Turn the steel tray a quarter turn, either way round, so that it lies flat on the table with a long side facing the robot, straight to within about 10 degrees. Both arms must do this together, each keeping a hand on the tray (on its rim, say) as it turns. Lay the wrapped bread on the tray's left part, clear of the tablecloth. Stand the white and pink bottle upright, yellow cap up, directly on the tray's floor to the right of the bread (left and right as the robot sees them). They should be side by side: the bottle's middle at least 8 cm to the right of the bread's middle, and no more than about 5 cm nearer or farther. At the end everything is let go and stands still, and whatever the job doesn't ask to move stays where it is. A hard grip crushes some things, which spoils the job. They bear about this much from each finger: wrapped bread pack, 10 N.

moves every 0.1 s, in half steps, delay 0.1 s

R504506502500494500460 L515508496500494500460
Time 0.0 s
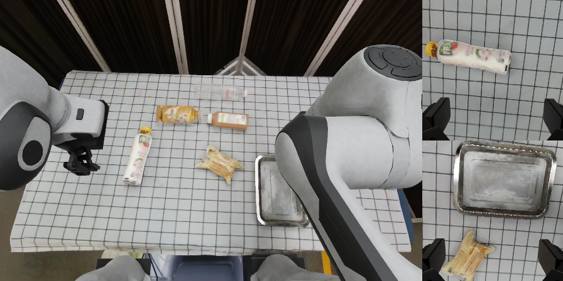C569 R555639295501600498503498400085e558553178 L432636296501600502503502400085e433553176

R507514502500488500460 L532514493500488500460
R518530504501474502460 L572534483499474498461
R526546505500462503475 L608552473498462497477
R539568508500448503489 L641572463498450497493
R544584509500436503500 L656582457498442497500
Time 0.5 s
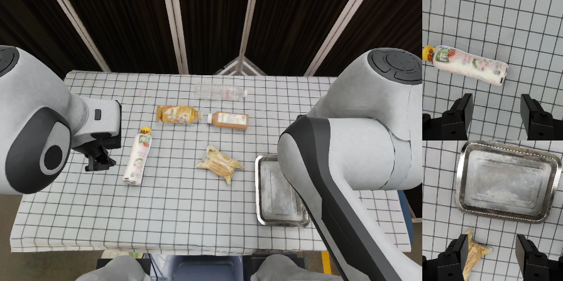C569 R556641296500600499514499401045e558552179 L442639294502600501516501401045e434553176

R547596512498428504500 L660588453496436498500
R546598510497424502500 L660588453496432498500
R546598510497422502500 L658588457495430496500
R544596512497422502500 L660590459495430496500
R544596512498420501500 L661592460494430495500
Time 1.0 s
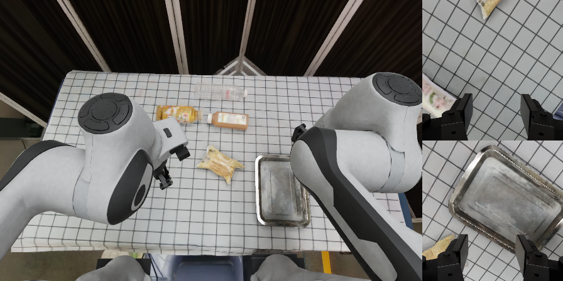C569 R565655298497600499555501416045e563550186 L472652286503600501554500416045e438553176

R545594513498420501500 L664594461492430493500
R547596512498420501500 L664594461491430494500
R546596510497422502500 L669590462490430493500
R548600511497422502500 L675588462488432491500
R551604511498422501500 L677586465487432490500
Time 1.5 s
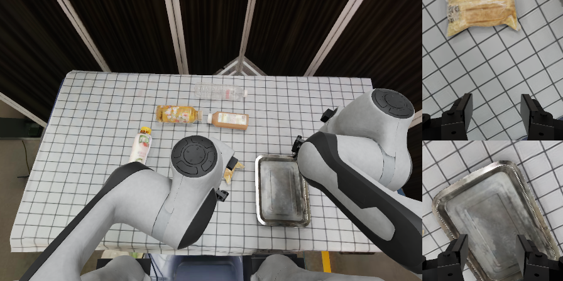C569 R573669300494600498587504452045e567547199 L501667278503600503585499448045e444550187

R557614512497428500500 L677590468486432488500
R560624512497434500500 L645586475487444492500
R544596509496456498500 L631566481487456490500
R538592511496472498500 L618558483483466485500
R524560512496484498500 L598554483482474483500
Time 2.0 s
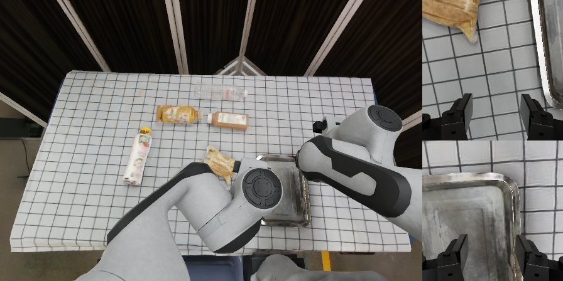C569 R581687301493600497599506488045e568545218 L526681273502600507598500481045e452548214

R527566515499486498500 L602580475481474485500
R528566514499490498500 L587600472482480489500
R531570511498492497500 L576614467486486495500
R532562509496494495500 L555598473489494498500
R528554507496496495500 L539576485494496499500
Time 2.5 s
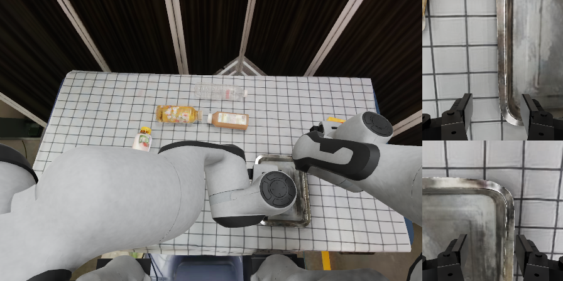C569 R585696302492600497600507494045e564547232 L541694270508600501600492495045e452554246

R519536508496496495500 L526544498
R510524507 L516524505
R505516506 L511512504
R502512506 L508508504
R501512504 L507508502
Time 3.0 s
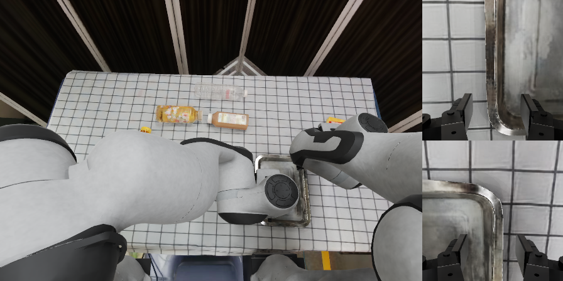C569 R587700302494600495600505495045e562548240 L544701269508600499600492496045e457559253

R500512503 L506508501
R501512502 L506508498
R503510500 L506508498
R504506502 L504506499
L503504500
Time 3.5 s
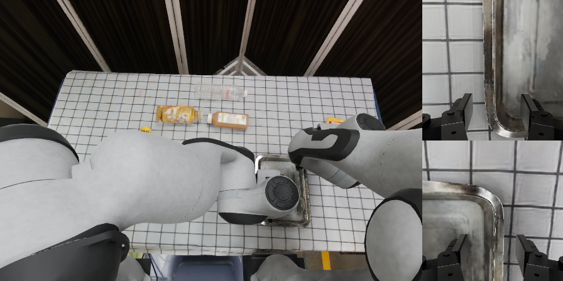C569 R587702303495600495600505496045e561549241 L545701269508600500600492496045e458560253

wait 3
R496498498
R496498498
R496498498
R498498497
R498498497
R498498497
R498498497
R498498497
hold
R498498497
R498498497
hold
R496506498501498502500 L498506497
R493514498501496502500 L499516496500496500500
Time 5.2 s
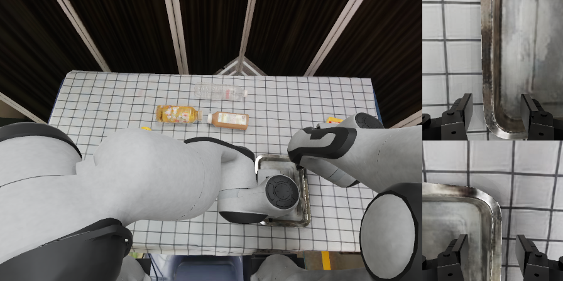C569 R588702303495600495600505496045e560549243 L545702269509600500600491496045e458561254

R494522499 L499524496
R502528499 L498530494
R509530498 L498532491
R516532498 L500530490
R517528499496500495500 L501526492
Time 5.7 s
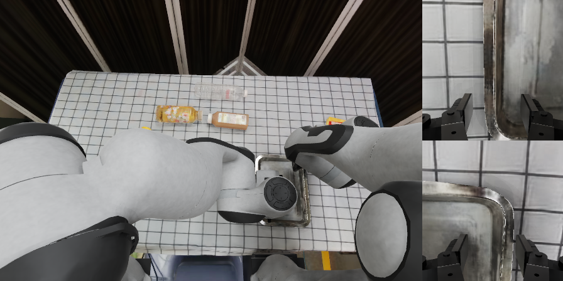C569 R585704303492600497600508498045e560550244 L545704269509600501600491497045e459561254

R516526501496500495500 L502522493
R515520503496498495500 L504518495
R515516506 L505514496
R516514508 L505512496
R516512508 L506510498
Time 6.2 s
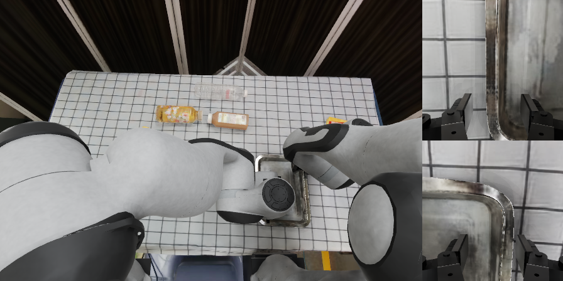C569 R585706302493600496600507498045e559551246 L544706269509600500600491497045e460562255

R516512508 L506510498
R513512508 L506510498
R510510507 L504508499
R506506505 L504504499
R502502503
hold
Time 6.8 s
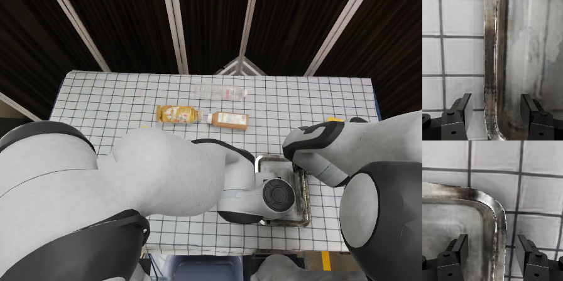C569 R587708303495600494600505498045e558552249 L545708268508600500600491498045e461563256

R498496501
R497496500
R497496500
R497496500
R497496500
R497496500
R497496500
R497496500
R497496500
R497496500
R497496500
R497496500
R497496500
R497496500
R496496498
R498498497
R498498497
R498500494
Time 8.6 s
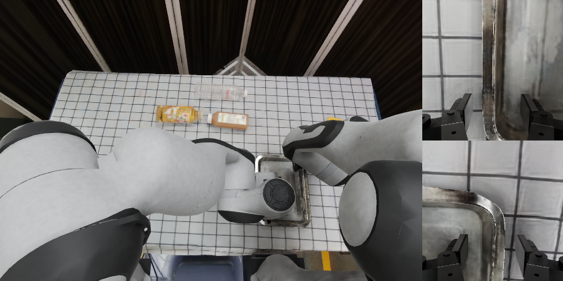C569 R587707304495600495600505499045e558552249 L545708268509600499600491498045e462563256

R498500494
R498502494
R499500496
hold
hold
hold
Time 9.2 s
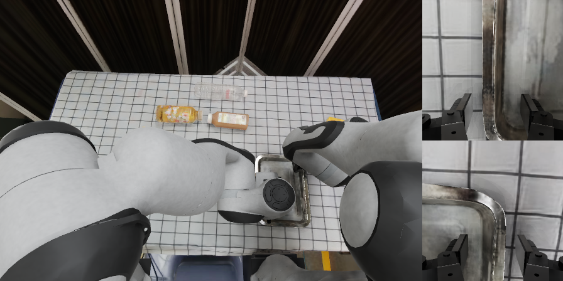C569 R587708303495600495600505498045e558552249 L545708268509600499600491498045e462563256

hold
R500500500500500500460 L498498501500500500460
R500500500500500500460 L498498501500500500460
R500500500500500500460 L497498500500500500460
R500500500500500500470 L497500500500500500472
R499502498500500500483 L500500500500502500485
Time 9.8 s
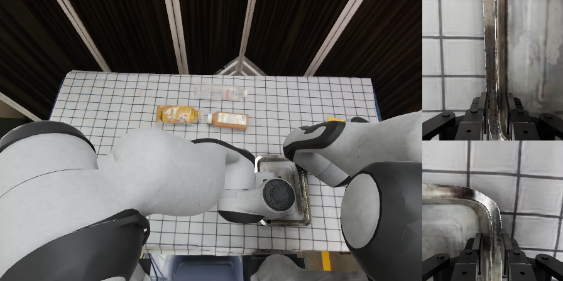C569 R587707303495600495600505498017e558552248 L545707268509600500600491499015e461563256

R496502501500500500483 L502500499500502500485
R496502501500500500483 L502500499500502500485
R496502501
R496502501
R496502501
R496502501
R496502501
R496502501
R497494502 L502492499
R497488502 L502486499
R499480506500504500490 L502480506500504500490
R502474506500506500490 L501472512500508500490
R509470508499514498490 L499470526499514498490
R514470509499522498490 L497470535497520500490
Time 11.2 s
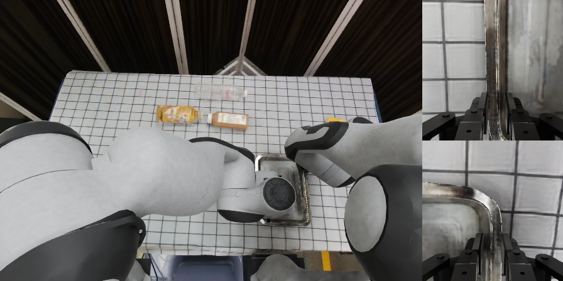C569 R588706303494600495600506497017e559551247 L544706270508600501600492496015e460563256

R520476507499530498490 L496478548497528500490
R526484505499536498490 L496486558497534500490
R532490503499544498490 L501492567497540500490
R536494501499550498490 L504496575494546499490
R539496498497556500490 L510500586492550499490
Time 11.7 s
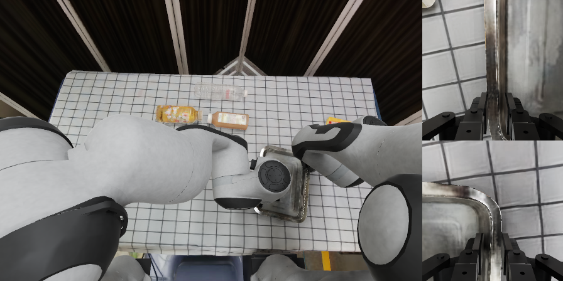C569 R591703303493600497597506476017e561550244 L541702280507600502596493474015e455562258

R540496497499560498490 L515506592489554498490
R540498493499564498490 L521510597489558498490
R537498492499566498490 L525512599486560498490
R533498487499568498490 L531514600486562498490
R529498485500568497490 L535516599486562498490
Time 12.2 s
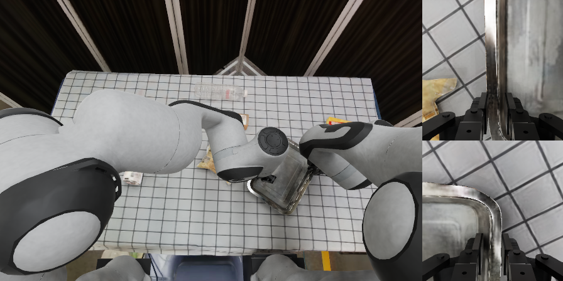C569 R595703301492600498581506442017e562550244 L540700299505600500579496439015e451567265

R522498483500570497490 L540518598488564497490
R517496482502570496490 L543518596489564498490
R509496483504570495490 L545518592489562498490
R503494485504568495490 L547520588489562498490
R499496486504564495490 L548522579492558499490
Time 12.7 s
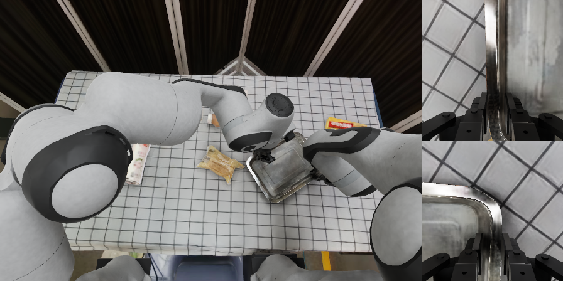C569 R596703297491600500550504414017e563549242 L544700317503600496548495412015e451577275

R498498487504562495490 L550526572493556500490
R496502485505556494490 L549530558493550500490
R495504486505552494490 L546532548493546500490
R495504486504546495490 L539534535493540500490
R494504489504540495490 L533536527493534500490
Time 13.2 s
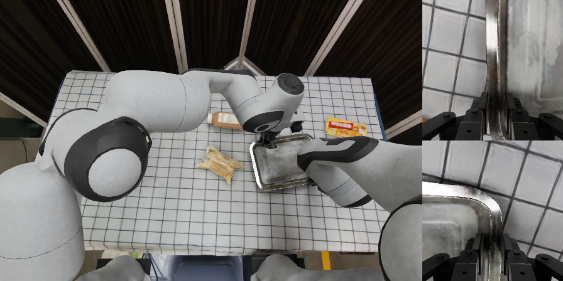C569 R593704292492600502518504402017e563548239 L551701329501600494515494401014e455588281

R498504497504530495490 L525536519493526500490
R501504502504522495490 L519534515496518501490
R505504506504514495490 L512534509496510501490
R507506510504510495490 L509534506496506501490
R511506512504506495490 L507534502
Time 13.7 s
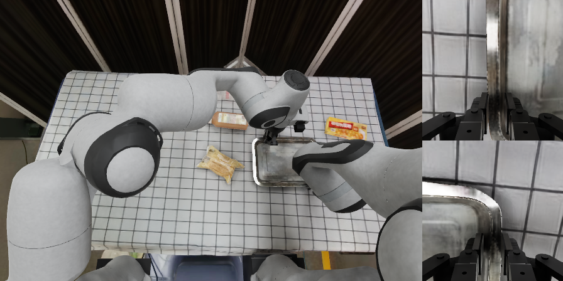C569 R590706290492600504502504400017e562548238 L554702332500600494501494400014e458593283

R517504512502502493490 L507532500
R520504513501500494490 L509530498494498499490
R521504511501500494490 L508530497494498499490
R521504511501500494490 L508530497494498499490
R521504511500498493490 L508528497
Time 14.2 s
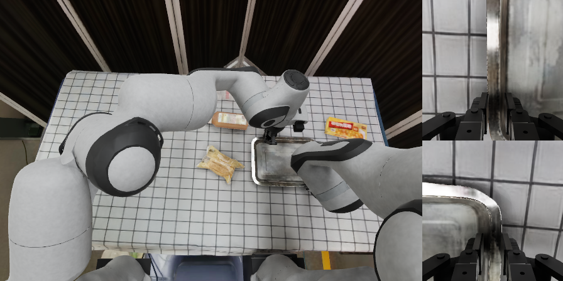C569 R589706290492600505500505400016e562548239 L554703333500600493500493400014e458594283

R520502513500498493490 L508522497
R515502513 L506514498
R511500514 L502504499
R508498514
R504498512 L496494498
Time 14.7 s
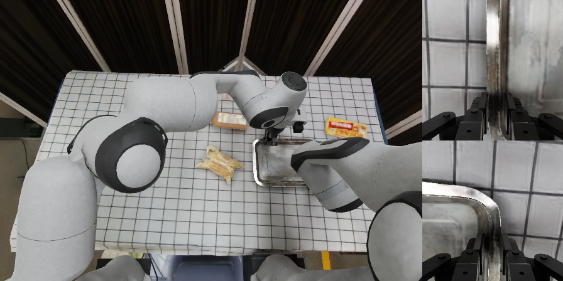C569 R591707290495600505501505400015e561549240 L556707333501600491501491400014e459598284

R502498509 L494494495
R500498507 L494494492
R501498504 L494496492
R501498504 L493496490
R501498504500500500523 L493496490500502503523
R501498504500500500523 L493496490500502503523
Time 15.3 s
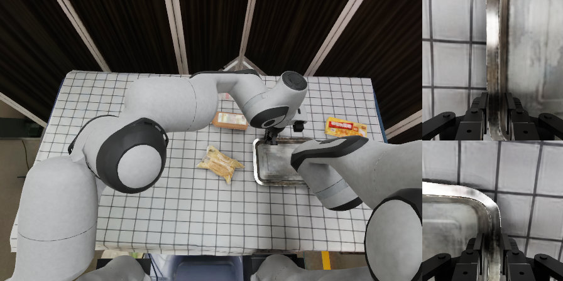C569 R592706291495600505501505400015e561549241 L556707334501600491501491400014e460598284

R501498504500500500523 L493496490500502503523
R500500500500502500516 L494494495500500503514
R496504488 L491494502
R494506482 L489492508
R494506482 L489492508
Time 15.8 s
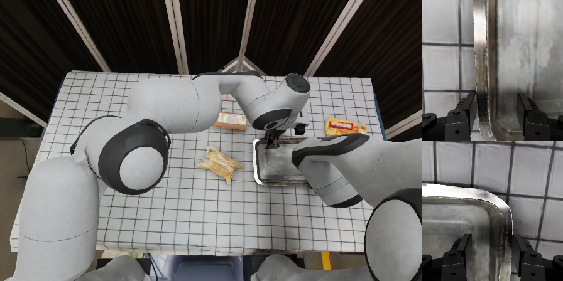C569 R592705293495600507501507400038e561549241 L556707331500600491499491400038e460598284

R494506482 L489492508
R495504486 L492492506
R497502492 L496492501
L499494498
L501496494
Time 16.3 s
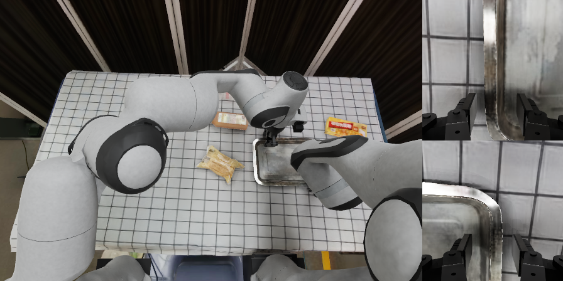C569 R592706291495600505500505400038e561549241 L555707333500600491501491400038e460597284

R501496502 L500496493
R501492502 L500494493
R501476502 L500480493
R498460501 L501464494
R474432505502504499540 L492426493498496501500
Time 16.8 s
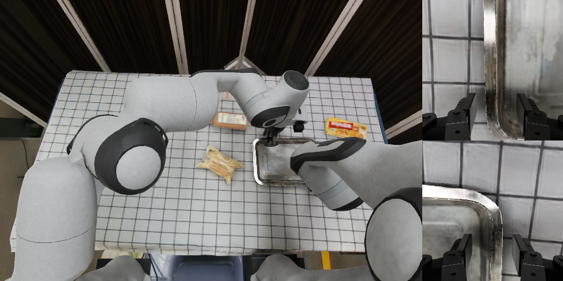C569 R593706291497600503501503400038e561549239 L555705333500600492500492400038e459596283

R443408508506508501540 L486394488497494500500
R407404516505516496540e535476325 L443384481494480502540
R387406520504522489535e511480343 L401386475491468504540
R377416523502524483523e486486380 L356410469489456508540
R374432523499524478511 L331434463487448510533
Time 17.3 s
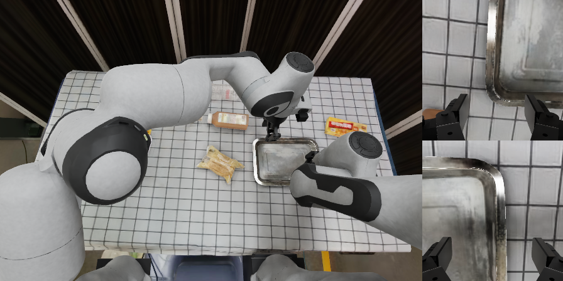C569 R582697293503600499494499400079e566546225 L549688333499600490510491401059e454584279

R380450521497524477500 L320450456488444511520
R390462521496524475500 L321458453488442511507
R398470528495524474500 L328462452490440510500
R398472535494522472500 L335462455493440510500
R395480540494522472500 L337468458493440510500
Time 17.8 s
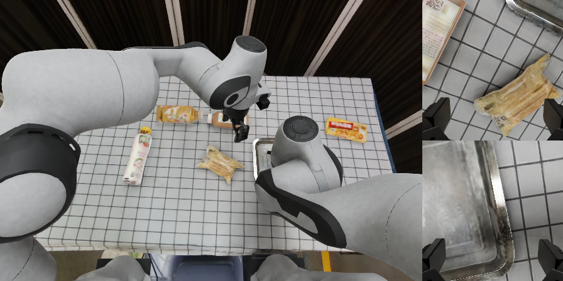C569 R557690296516598495477498403085e560545219 L515678329495598480544485412085e438566267

R392492542494524472500 L338474460496442511500
R387504543494524472500 L339484464497442512500
R384514543492526473500 L339492467497442515500
R381520545492526473500 L340502468497440515500
R378522545492526473500 L341508470497440515500
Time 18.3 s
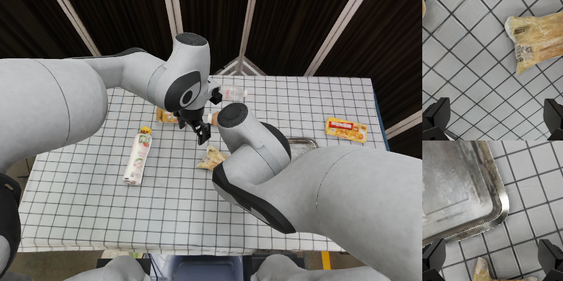C569 R536688300533594490463503407085e551546229 L482676322494596472574486434085e432554252

R384530543492526476500 L344514470497442515500
R392534540491524479500 L347518474495442516500
R414546533492520483500 L358520475497444515500
R432554526493518488500 L367522478497448515500
R457550520492512493500 L394528483497456512500
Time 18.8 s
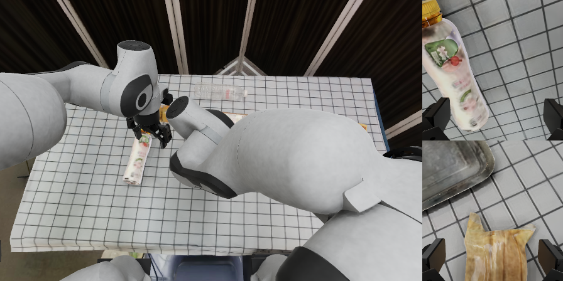C569 R518694304545588484453508412085e539553246 L449679317493593465594495466085e430551244

R477544515493508498500 L413532488498464511500
R487522512494506499500 L449534499500478507500
R492506513 L475538507504490505500
R492494513 L495530514
R492488513 L505526516
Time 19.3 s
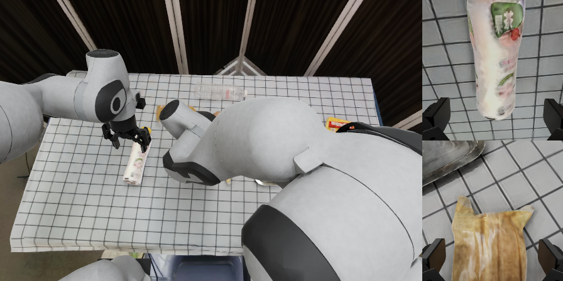C569 R514702305547586480450508414085e534558254 L434684312495592461599499486085e427551243

R494488512 L509520518
R494488512 L507518520
R494490509 L507516520
R496492505 L507516520
L508516517
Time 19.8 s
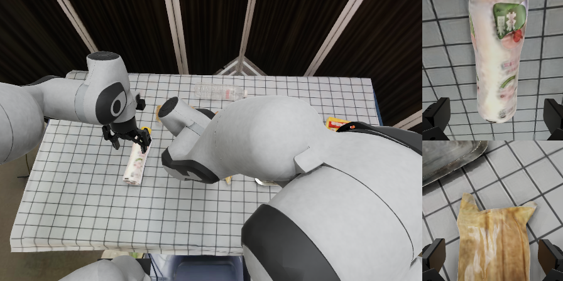C569 R513700307547586480449508414085e534559254 L434685313495592462599500486085e426551244

L510512513
R499502496 L508504511
R499502496 L504498509
L502494509
L498494504
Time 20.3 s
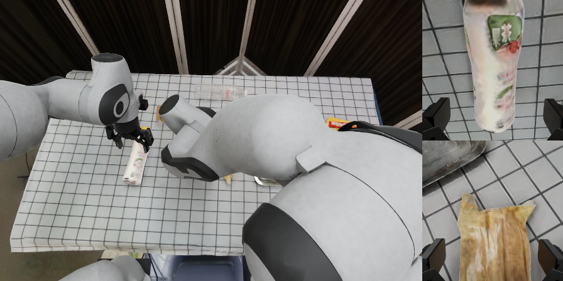C569 R513700307546586479448508415085e534559254 L435687314495593463599500485085e425552246

L499496498
L499496496
L498498494
L498498494
L499498496
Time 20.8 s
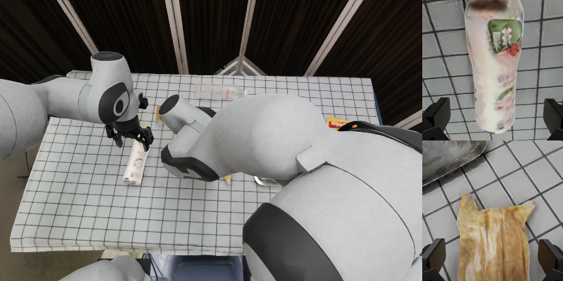C569 R513700307546586479449507414085e534559254 L435687315495593463599500485085e425552246

hold
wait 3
R498512501
R495522504
R496530505
R495532506
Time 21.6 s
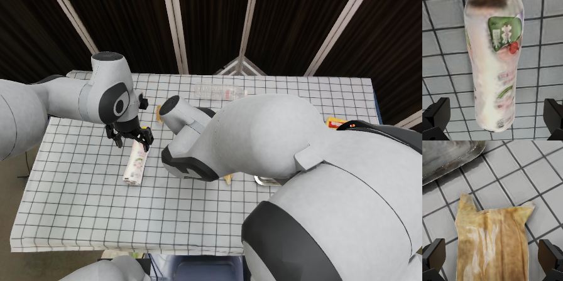C569 R514701306547586478449506414085e534559255 L435687315495593463599500485085e425552246

R493530510
R492526513
R495522516
R495518519506500501500
R495516519507500500500
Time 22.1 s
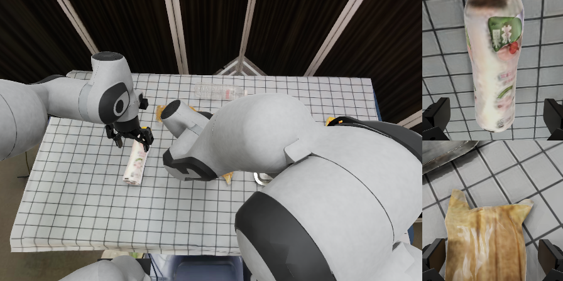C569 R513705305546586477449504414085e533561257 L435687315495593463599500485085e425552246

R495516519507500500500
R496516521507500500500
R496516521507500500500
R496516521507500500500
R497516520507500500500
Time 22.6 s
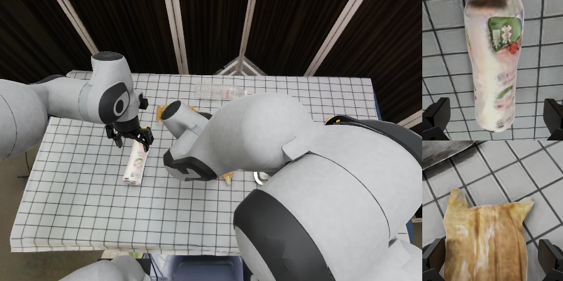C569 R513707305546586477449504414085e532561258 L435687315495593463599500485085e425552246

R497514520507500500500
R497514520507500500500
R497514520507500500500
R497514520507500500500
R498512517506500498500
R500508513505500496500
R500504510
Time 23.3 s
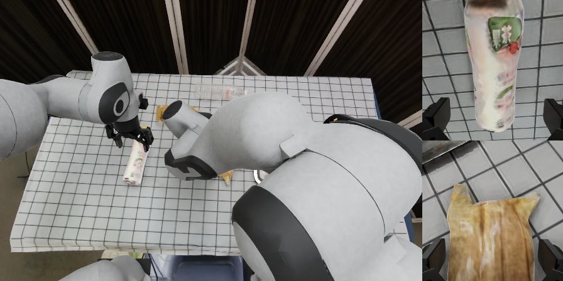C569 R513708306545587478448505414085e532562259 L435687315494593463599500485085e425552246

R502500509
R501498504
R500498503
R501496502
hold
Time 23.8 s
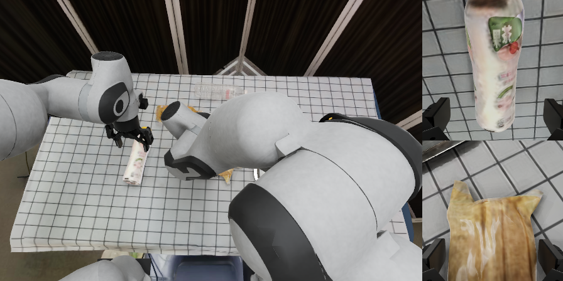C569 R513709307546586479449507414085e531563259 L435687315494593463599500485085e425552246

hold
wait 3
R500498497500500500495
R500498497500500500495
R500498497500500500495
hold
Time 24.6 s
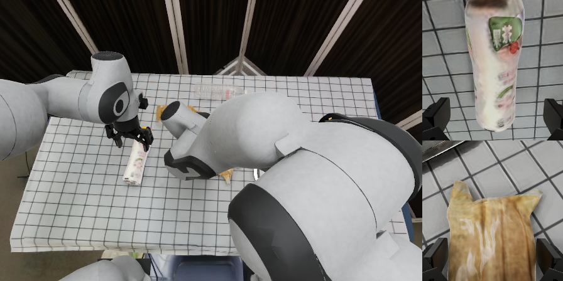C569 R513709308546586480449507414080e531563259 L435687315494593463599500485085e425552246

R503498498
R503498498
R503498498
R503498498
R503498498
R503498498
R503488498
R503478498
R503458498
R502440496
R502428496
R501422494
R497434490
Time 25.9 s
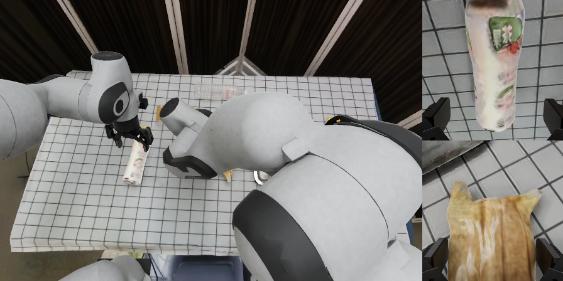C569 R513704309547586480449509415080e532561257 L435687315494593463599500485085e425552246

R496446485
R495464481494498505500
R496478478492498503500
R495484476491498504500
R495486476491498504500
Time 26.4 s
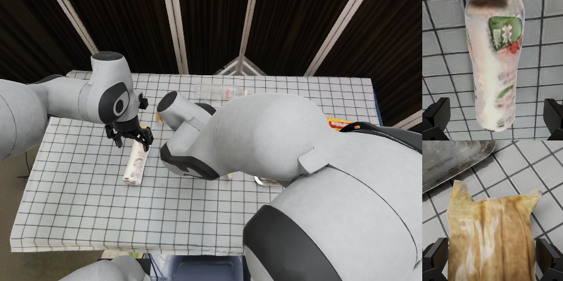C569 R513698310548586482448511415080e534558254 L435687315494593463599500485085e425552246

R493486478492498506500
R493486478494498505500
R494486479494500505500
R496488485
R498492491
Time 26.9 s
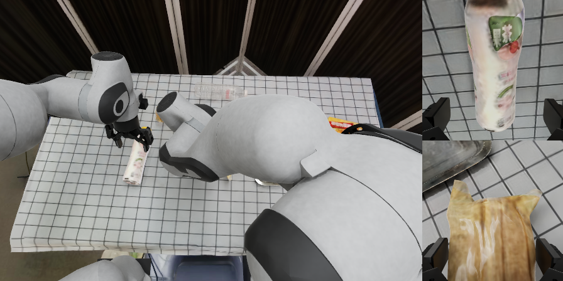C569 R513697308547586480449508414080e534558253 L435687314494593463599500485085e425552246

hold
hold
R501504502
R500504503
R501504504
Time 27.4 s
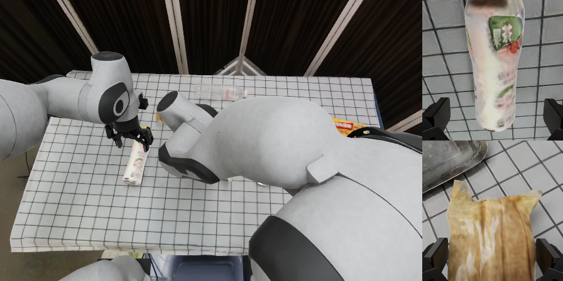C569 R513696307546586479449507414080e535557251 L435687314494593463599500485085e425552246

R501504504
R500504503
R498504504
R497504502
R497504502
R497504502
R497504502
R497504502
R498504504
R498504504
R498504504
R511500504500506500500
R521494504501512502500
R549484505502528503500
R573474507504540505500
R610462506505560504500
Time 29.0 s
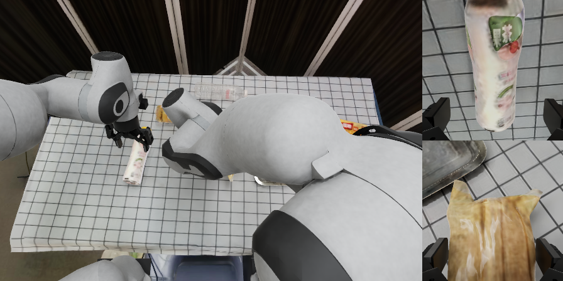C569 R516696307543587476443505418080e537556252 L435687314494593463599500485085e425552246

R636452504506574505500
R653458496506584501500
R658466490504588499500
R642488485501582494500
R621508484498576494500
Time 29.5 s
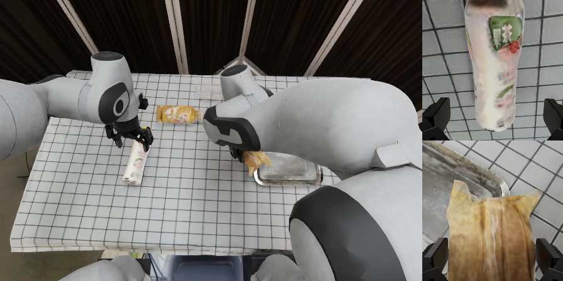C569 R541692312525588460412504452080e547554252 L435687314494593463599500485085e425552246

R591524484497562492500
R569536485496552491500
R547544489496540491500
R534550495497532492500
R522554503498522494500
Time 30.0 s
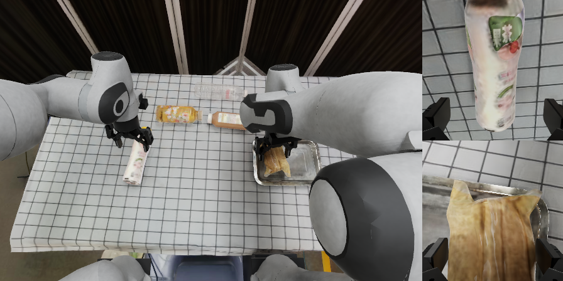C569 R559696309511587452401504485080e553556255 L435687314494593463599500485085e425552246

R516554508498516494500
R510548510501512494500
R504540509501508494500
R503526508501506494500
R502514506501506494500
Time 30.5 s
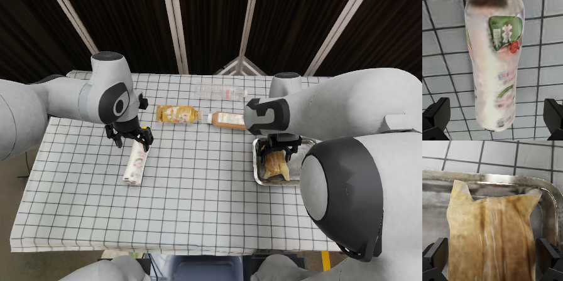C569 R561705309509586450401505491080e553560262 L435687314494593463599500485085e425552246

R500504507502506496500
R500500507502506496500
R500500507502506496500
R502500506502506496500
R501500504
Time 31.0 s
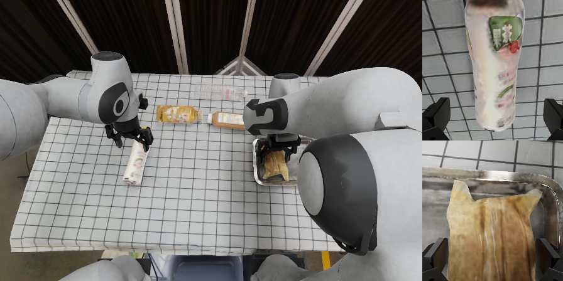C569 R561706309509586450400505492080e552560263 L435687314494593463599500485085e425552246

R502500503
hold
hold
hold
hold
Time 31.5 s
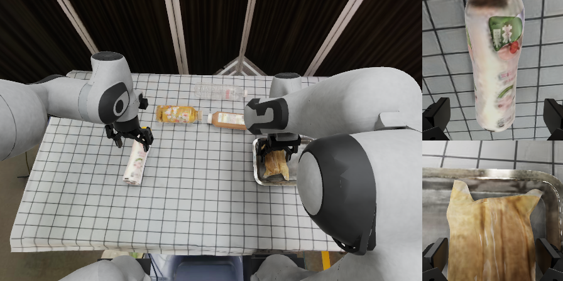C569 R562706310509586450400507494080e552560263 L435687315494593463599500485085e425552246

hold
hold
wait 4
R500500500500500500505 L500512500
R500500500500500500505 L499526498
R500500500500500500505 L497546500
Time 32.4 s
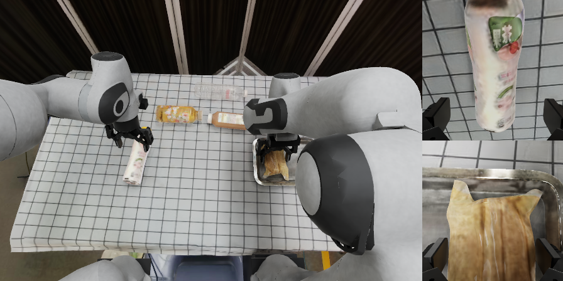C569 R561706310509586450400507494082e552561263 L435687314494593463599500485085e425552246

L496566501
L494576502
L492582506
L496584508
L497582510
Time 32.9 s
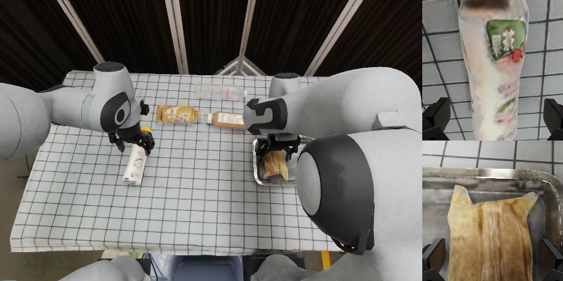C569 R561706310509586450400507494085e552561263 L434695313496593464599499485085e423554249

L498572511
L498560511
L498544514
L497532515
L496524518
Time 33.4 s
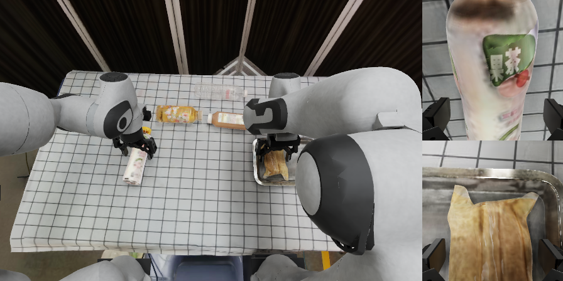C569 R561706310509586450400507494085e552561263 L435703312497593464599498485085e420557255

L496520518
L496520518
L495520516
L498520514
L500516510
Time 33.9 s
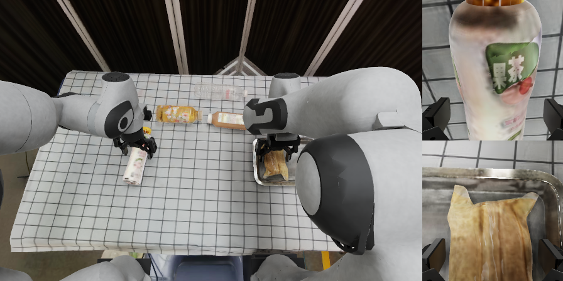C569 R561706310509586450400507494085e552561263 L434704313495593464599500485085e420558256

L501510504
hold
L496496498
L496492495
L496492495
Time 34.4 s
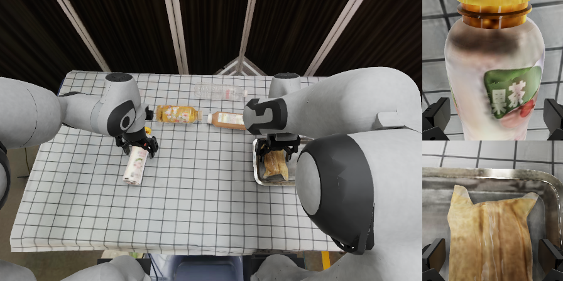C569 R561706310509586450400507494085e552561263 L435707315495593463599499485085e419561260

L498492497
L498492497
L498492497
L499492498
L499492498
L499492498
L500494497
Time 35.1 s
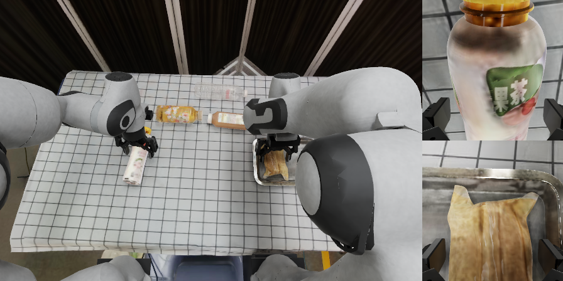C569 R561706310509586450400507494085e552561263 L434706315495593463599500485085e419560259

L502496496
L502500496
L504502495
L502502493
L504502495
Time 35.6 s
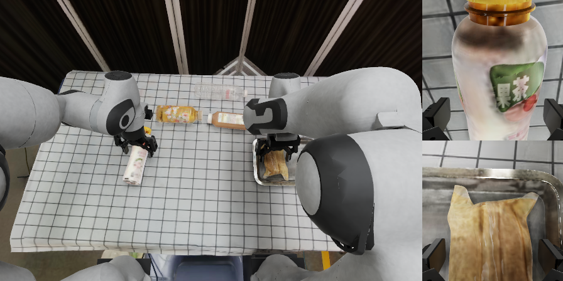C569 R561706310509586450400507494085e552561263 L434705315494593463599500485085e419560259

L502502496
hold
hold
hold
hold
R500486500 L501500502502498499460
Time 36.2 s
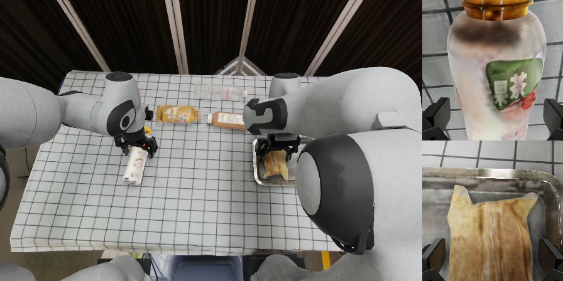C569 R561706310509586450400507494085e552560263 L434706314494593463599500485085e419560259

R500470500 L501500502502498499460
R510434497503498500500 L501500502502498499460
R520398497 L501500502500498500460
R566380490512498503500 L502484499499498498460
R606374484522498503500 L502466499499498498460
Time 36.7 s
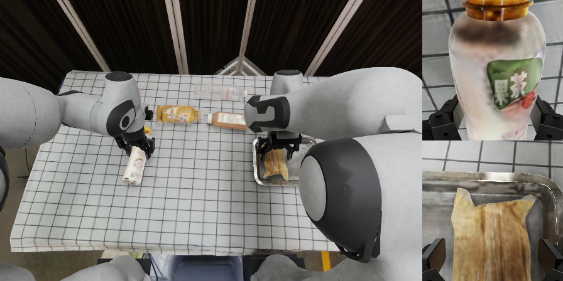C569 R562701311508587451400507495085e553558260 L434705314494593463599500485060e420559258

R648390473531494504500 L506422501500500497460
R666410457533492507500 L510378500
R666428451536490508500 L549354498508512487490
R660440453538490507500 L585346496515522476490
R654444455538488507500 L630372492522534466490
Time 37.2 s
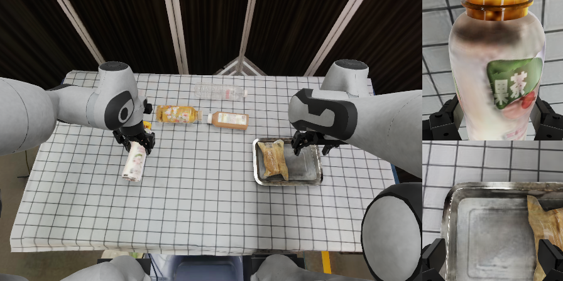C569 R589685310504594467400504499085e562550242 L438693316498594465598496483059e424555251

R651444460539488505500 L653402484525540461490
R641446463536488505500 L668428483529544455490
R631448468534488505500 L673442489532544453490
R607456472528488504500 L673448496532546450490
R584462479526490505500 L675446502532546450490
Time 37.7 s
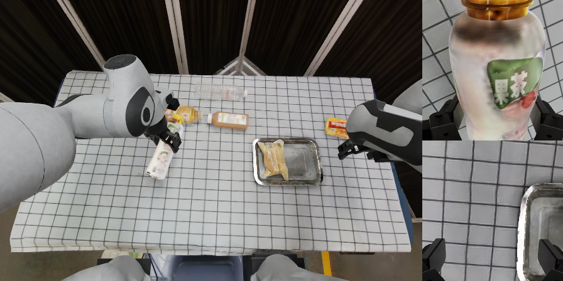C569 R620677305502599488400502498085e568546229 L468678314517596479587475457059e437547233

R550472487521492504500 L679446507532546450490
R532476493516492505500 L684446508534544449490
R510482497511492504500 L688450510534544449490
R498486501508492504500 L693452509533544447490
R494486502507492502500 L697456511532546446490
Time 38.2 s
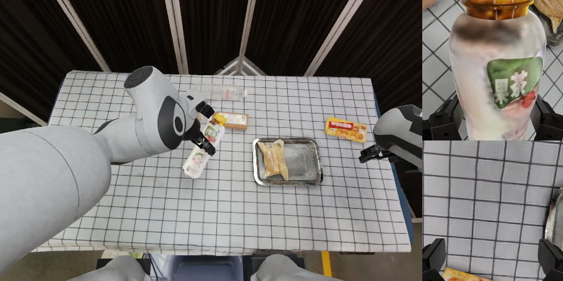C569 R631674303501600497400501497085e570546226 L500672312541591490560465428059e442547229

R491488502507492502500 L706460516530546444490
R491488502505492504500 L714466523530546440490
R490488500505492504500 L719472527527546437490
R492488499505494504500 L721480530526546435490
R492492496 L724484533525546433490
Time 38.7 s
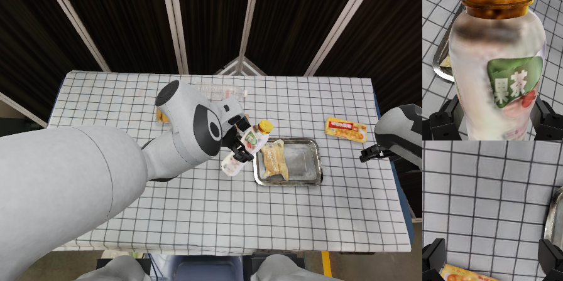C569 R631673303501600498400501495085e570546225 L533667309562578491524471407059e444550237

R491496494 L727486534525544433490
R491500494 L728486535523544432490
R491504494 L719486537520540434490
R493504498 L710486538518536438490
L679496540514528446490
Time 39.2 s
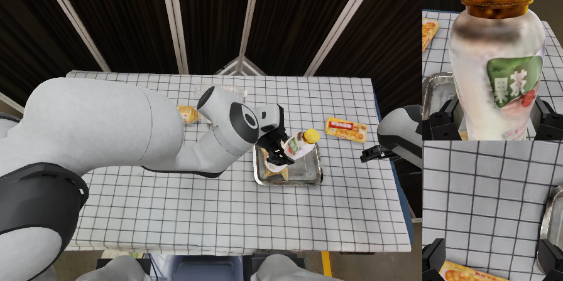C569 R630672303500600500400500493085e569546223 L567668307579557479484486402059e446563263

L653506539513522455490
L612526538509516466490
L583540537505510474490
L555542536503506480490
L537538532501502484490
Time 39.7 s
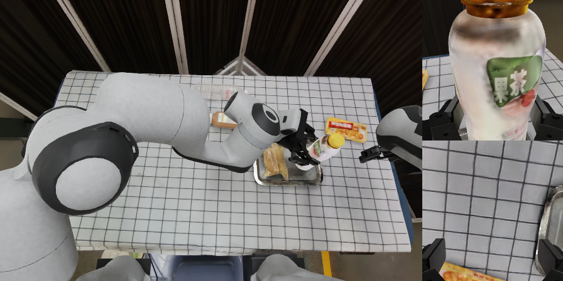C569 R630672303500600500400500493085e569546223 L587673308586543471469498405059e452581277

L527520529499502488490
L525504526500500490490
L525492526501500492490
L525486523501500492490
L524488522500500493490
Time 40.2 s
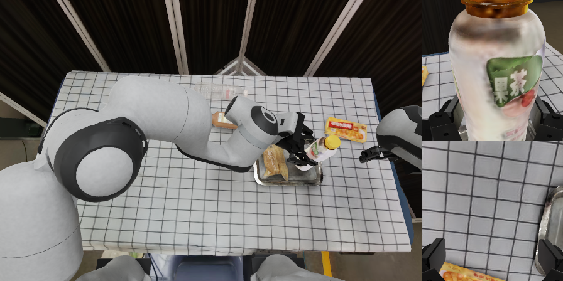C569 R630672303500600500400500493085e569546223 L589678309587541471469499405059e453586281

L523488520500500493490
L520492520500500493490
L515496513498500494490
L509500508
L502500503
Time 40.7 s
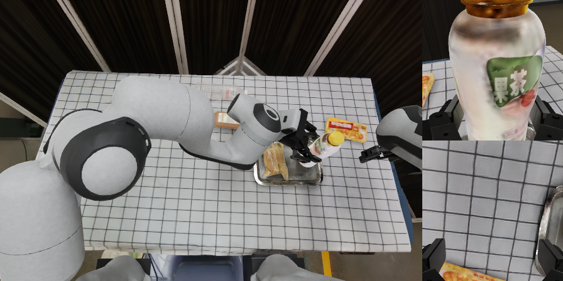C569 R630672303500600500400500493085e569546223 L591676312588539472469500405059e454588281

hold
L498498497
L498496497
L498496497
L498502497
L498506497
L495516496
L495526496
L495534496
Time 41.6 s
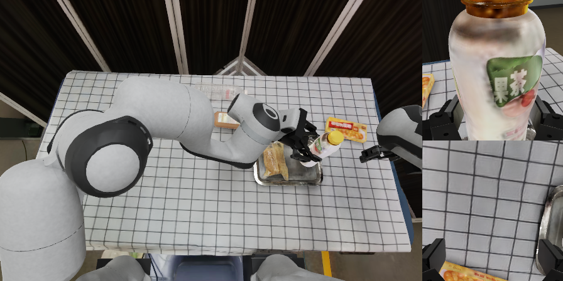C569 R630672303500600500400500493085e569546223 L592677312588537471469500405059e455590282

L495538496
L498534497
L499530498
L501524502
L502520503
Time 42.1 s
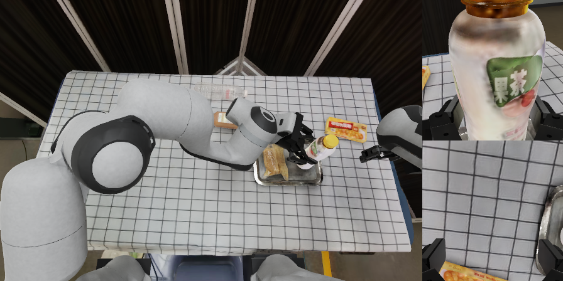C569 R630672303500600500400500493085e569546223 L591682311588538470468500405059e455592283

L504516505
L504514505
L504512502
L504512502
L504510502
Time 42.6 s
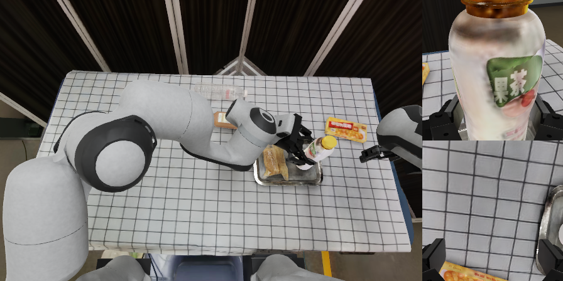C569 R630672303500600500400500493085e569546223 L590684311588537470468500405059e455593284

L502508503
L502508503500498500525
L502506503500498500525
L502506503501498502525
L502506503501498502519
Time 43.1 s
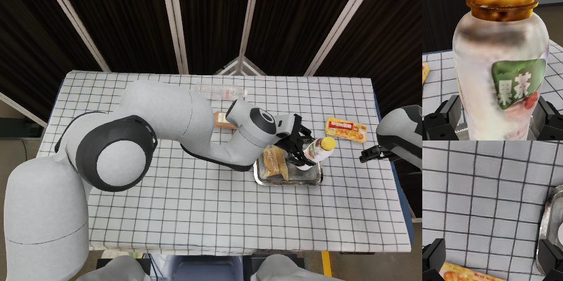C569 R630672303500600500400500493085e569546223 L591684312588537470468500405072e455594284

L499510498501500502506
L496514495
L495514496
L493512498
L494510499
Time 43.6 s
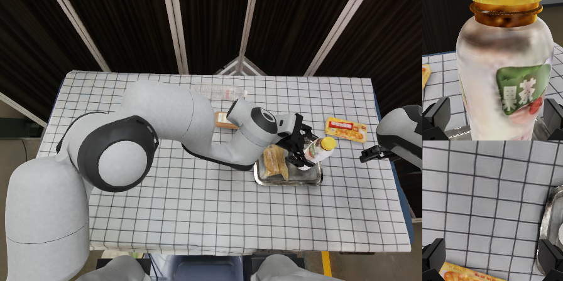C569 R630672303500600500400500493085e569546223 L592684312588537471468500405085e455594284

L496506498
L496502498
L496500498
L496500498
L496500498
L484494502
L472490506
L451478512
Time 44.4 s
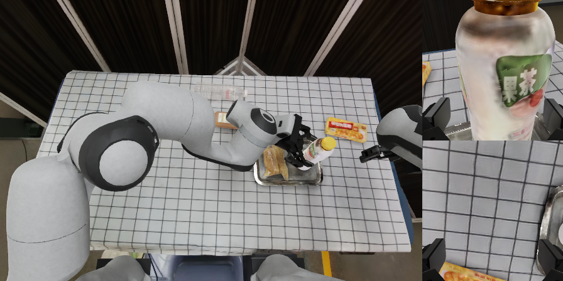C569 R630672303500600500400500493085e569546223 L591686312588537471469500405085e455594284

L431468518
L416452519
L407440516
L400426514
L396416512
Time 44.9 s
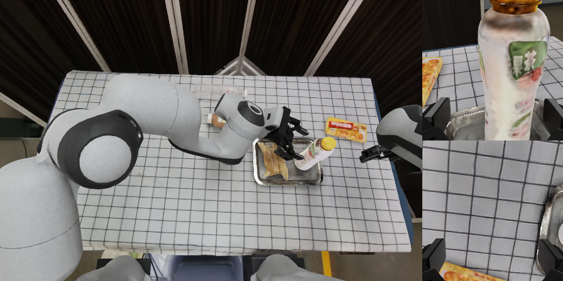C569 R630672303500600500400500493085e569546223 L581682318589537473470501405085e449590284

L404418506
L413424501
L434442492495502504500
L450456488494502505500
L469470483494502505500
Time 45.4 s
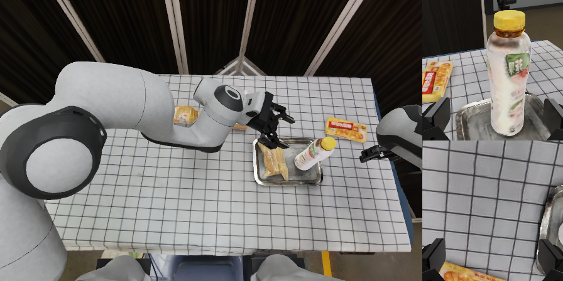C569 R630672303500600500400500493085e569546223 L566671323589537473470503405085e440579279

L481478482494502502500
L488482481494504502500
L491484484494502502500
L490482487496502501500
L490482487
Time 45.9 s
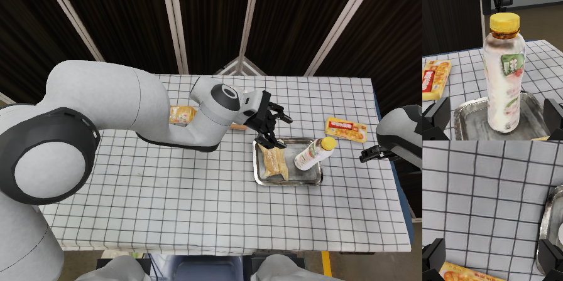C569 R630672303500600500400500493085e569546223 L565669323588538472469502405085e438577277

L492484489
L491488492
L494494495
hold
hold
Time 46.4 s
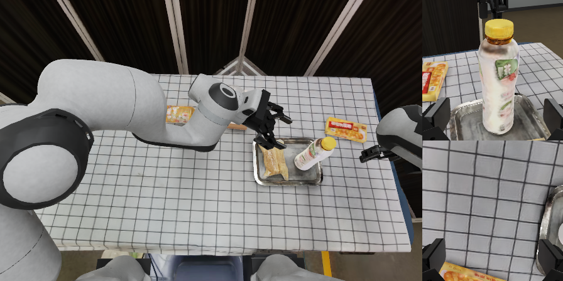C569 R630672303500600500400500493085e569546223 L563667321588538471469500405085e437575276

hold
L504502502
L502502503
L502502503
L502502503
L502502503
L502502503
L502502503
L502502503
L502502503
L502502503
L502502503
L502502503
L502502503
L502502503
L502502503
L502502503
L502500503
L502500503
L502500503
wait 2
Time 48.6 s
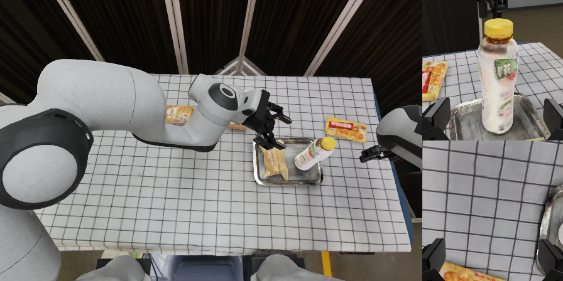C569 R630672303500600500400500493085e569546223 L563667321588538471469500405085e437575276

hold
hold
hold
hold
hold
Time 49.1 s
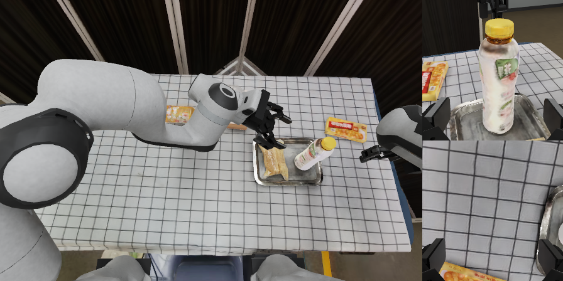C569 R630672303500600500400500493085e569546223 L563667321588537471469500405085e437575276

done
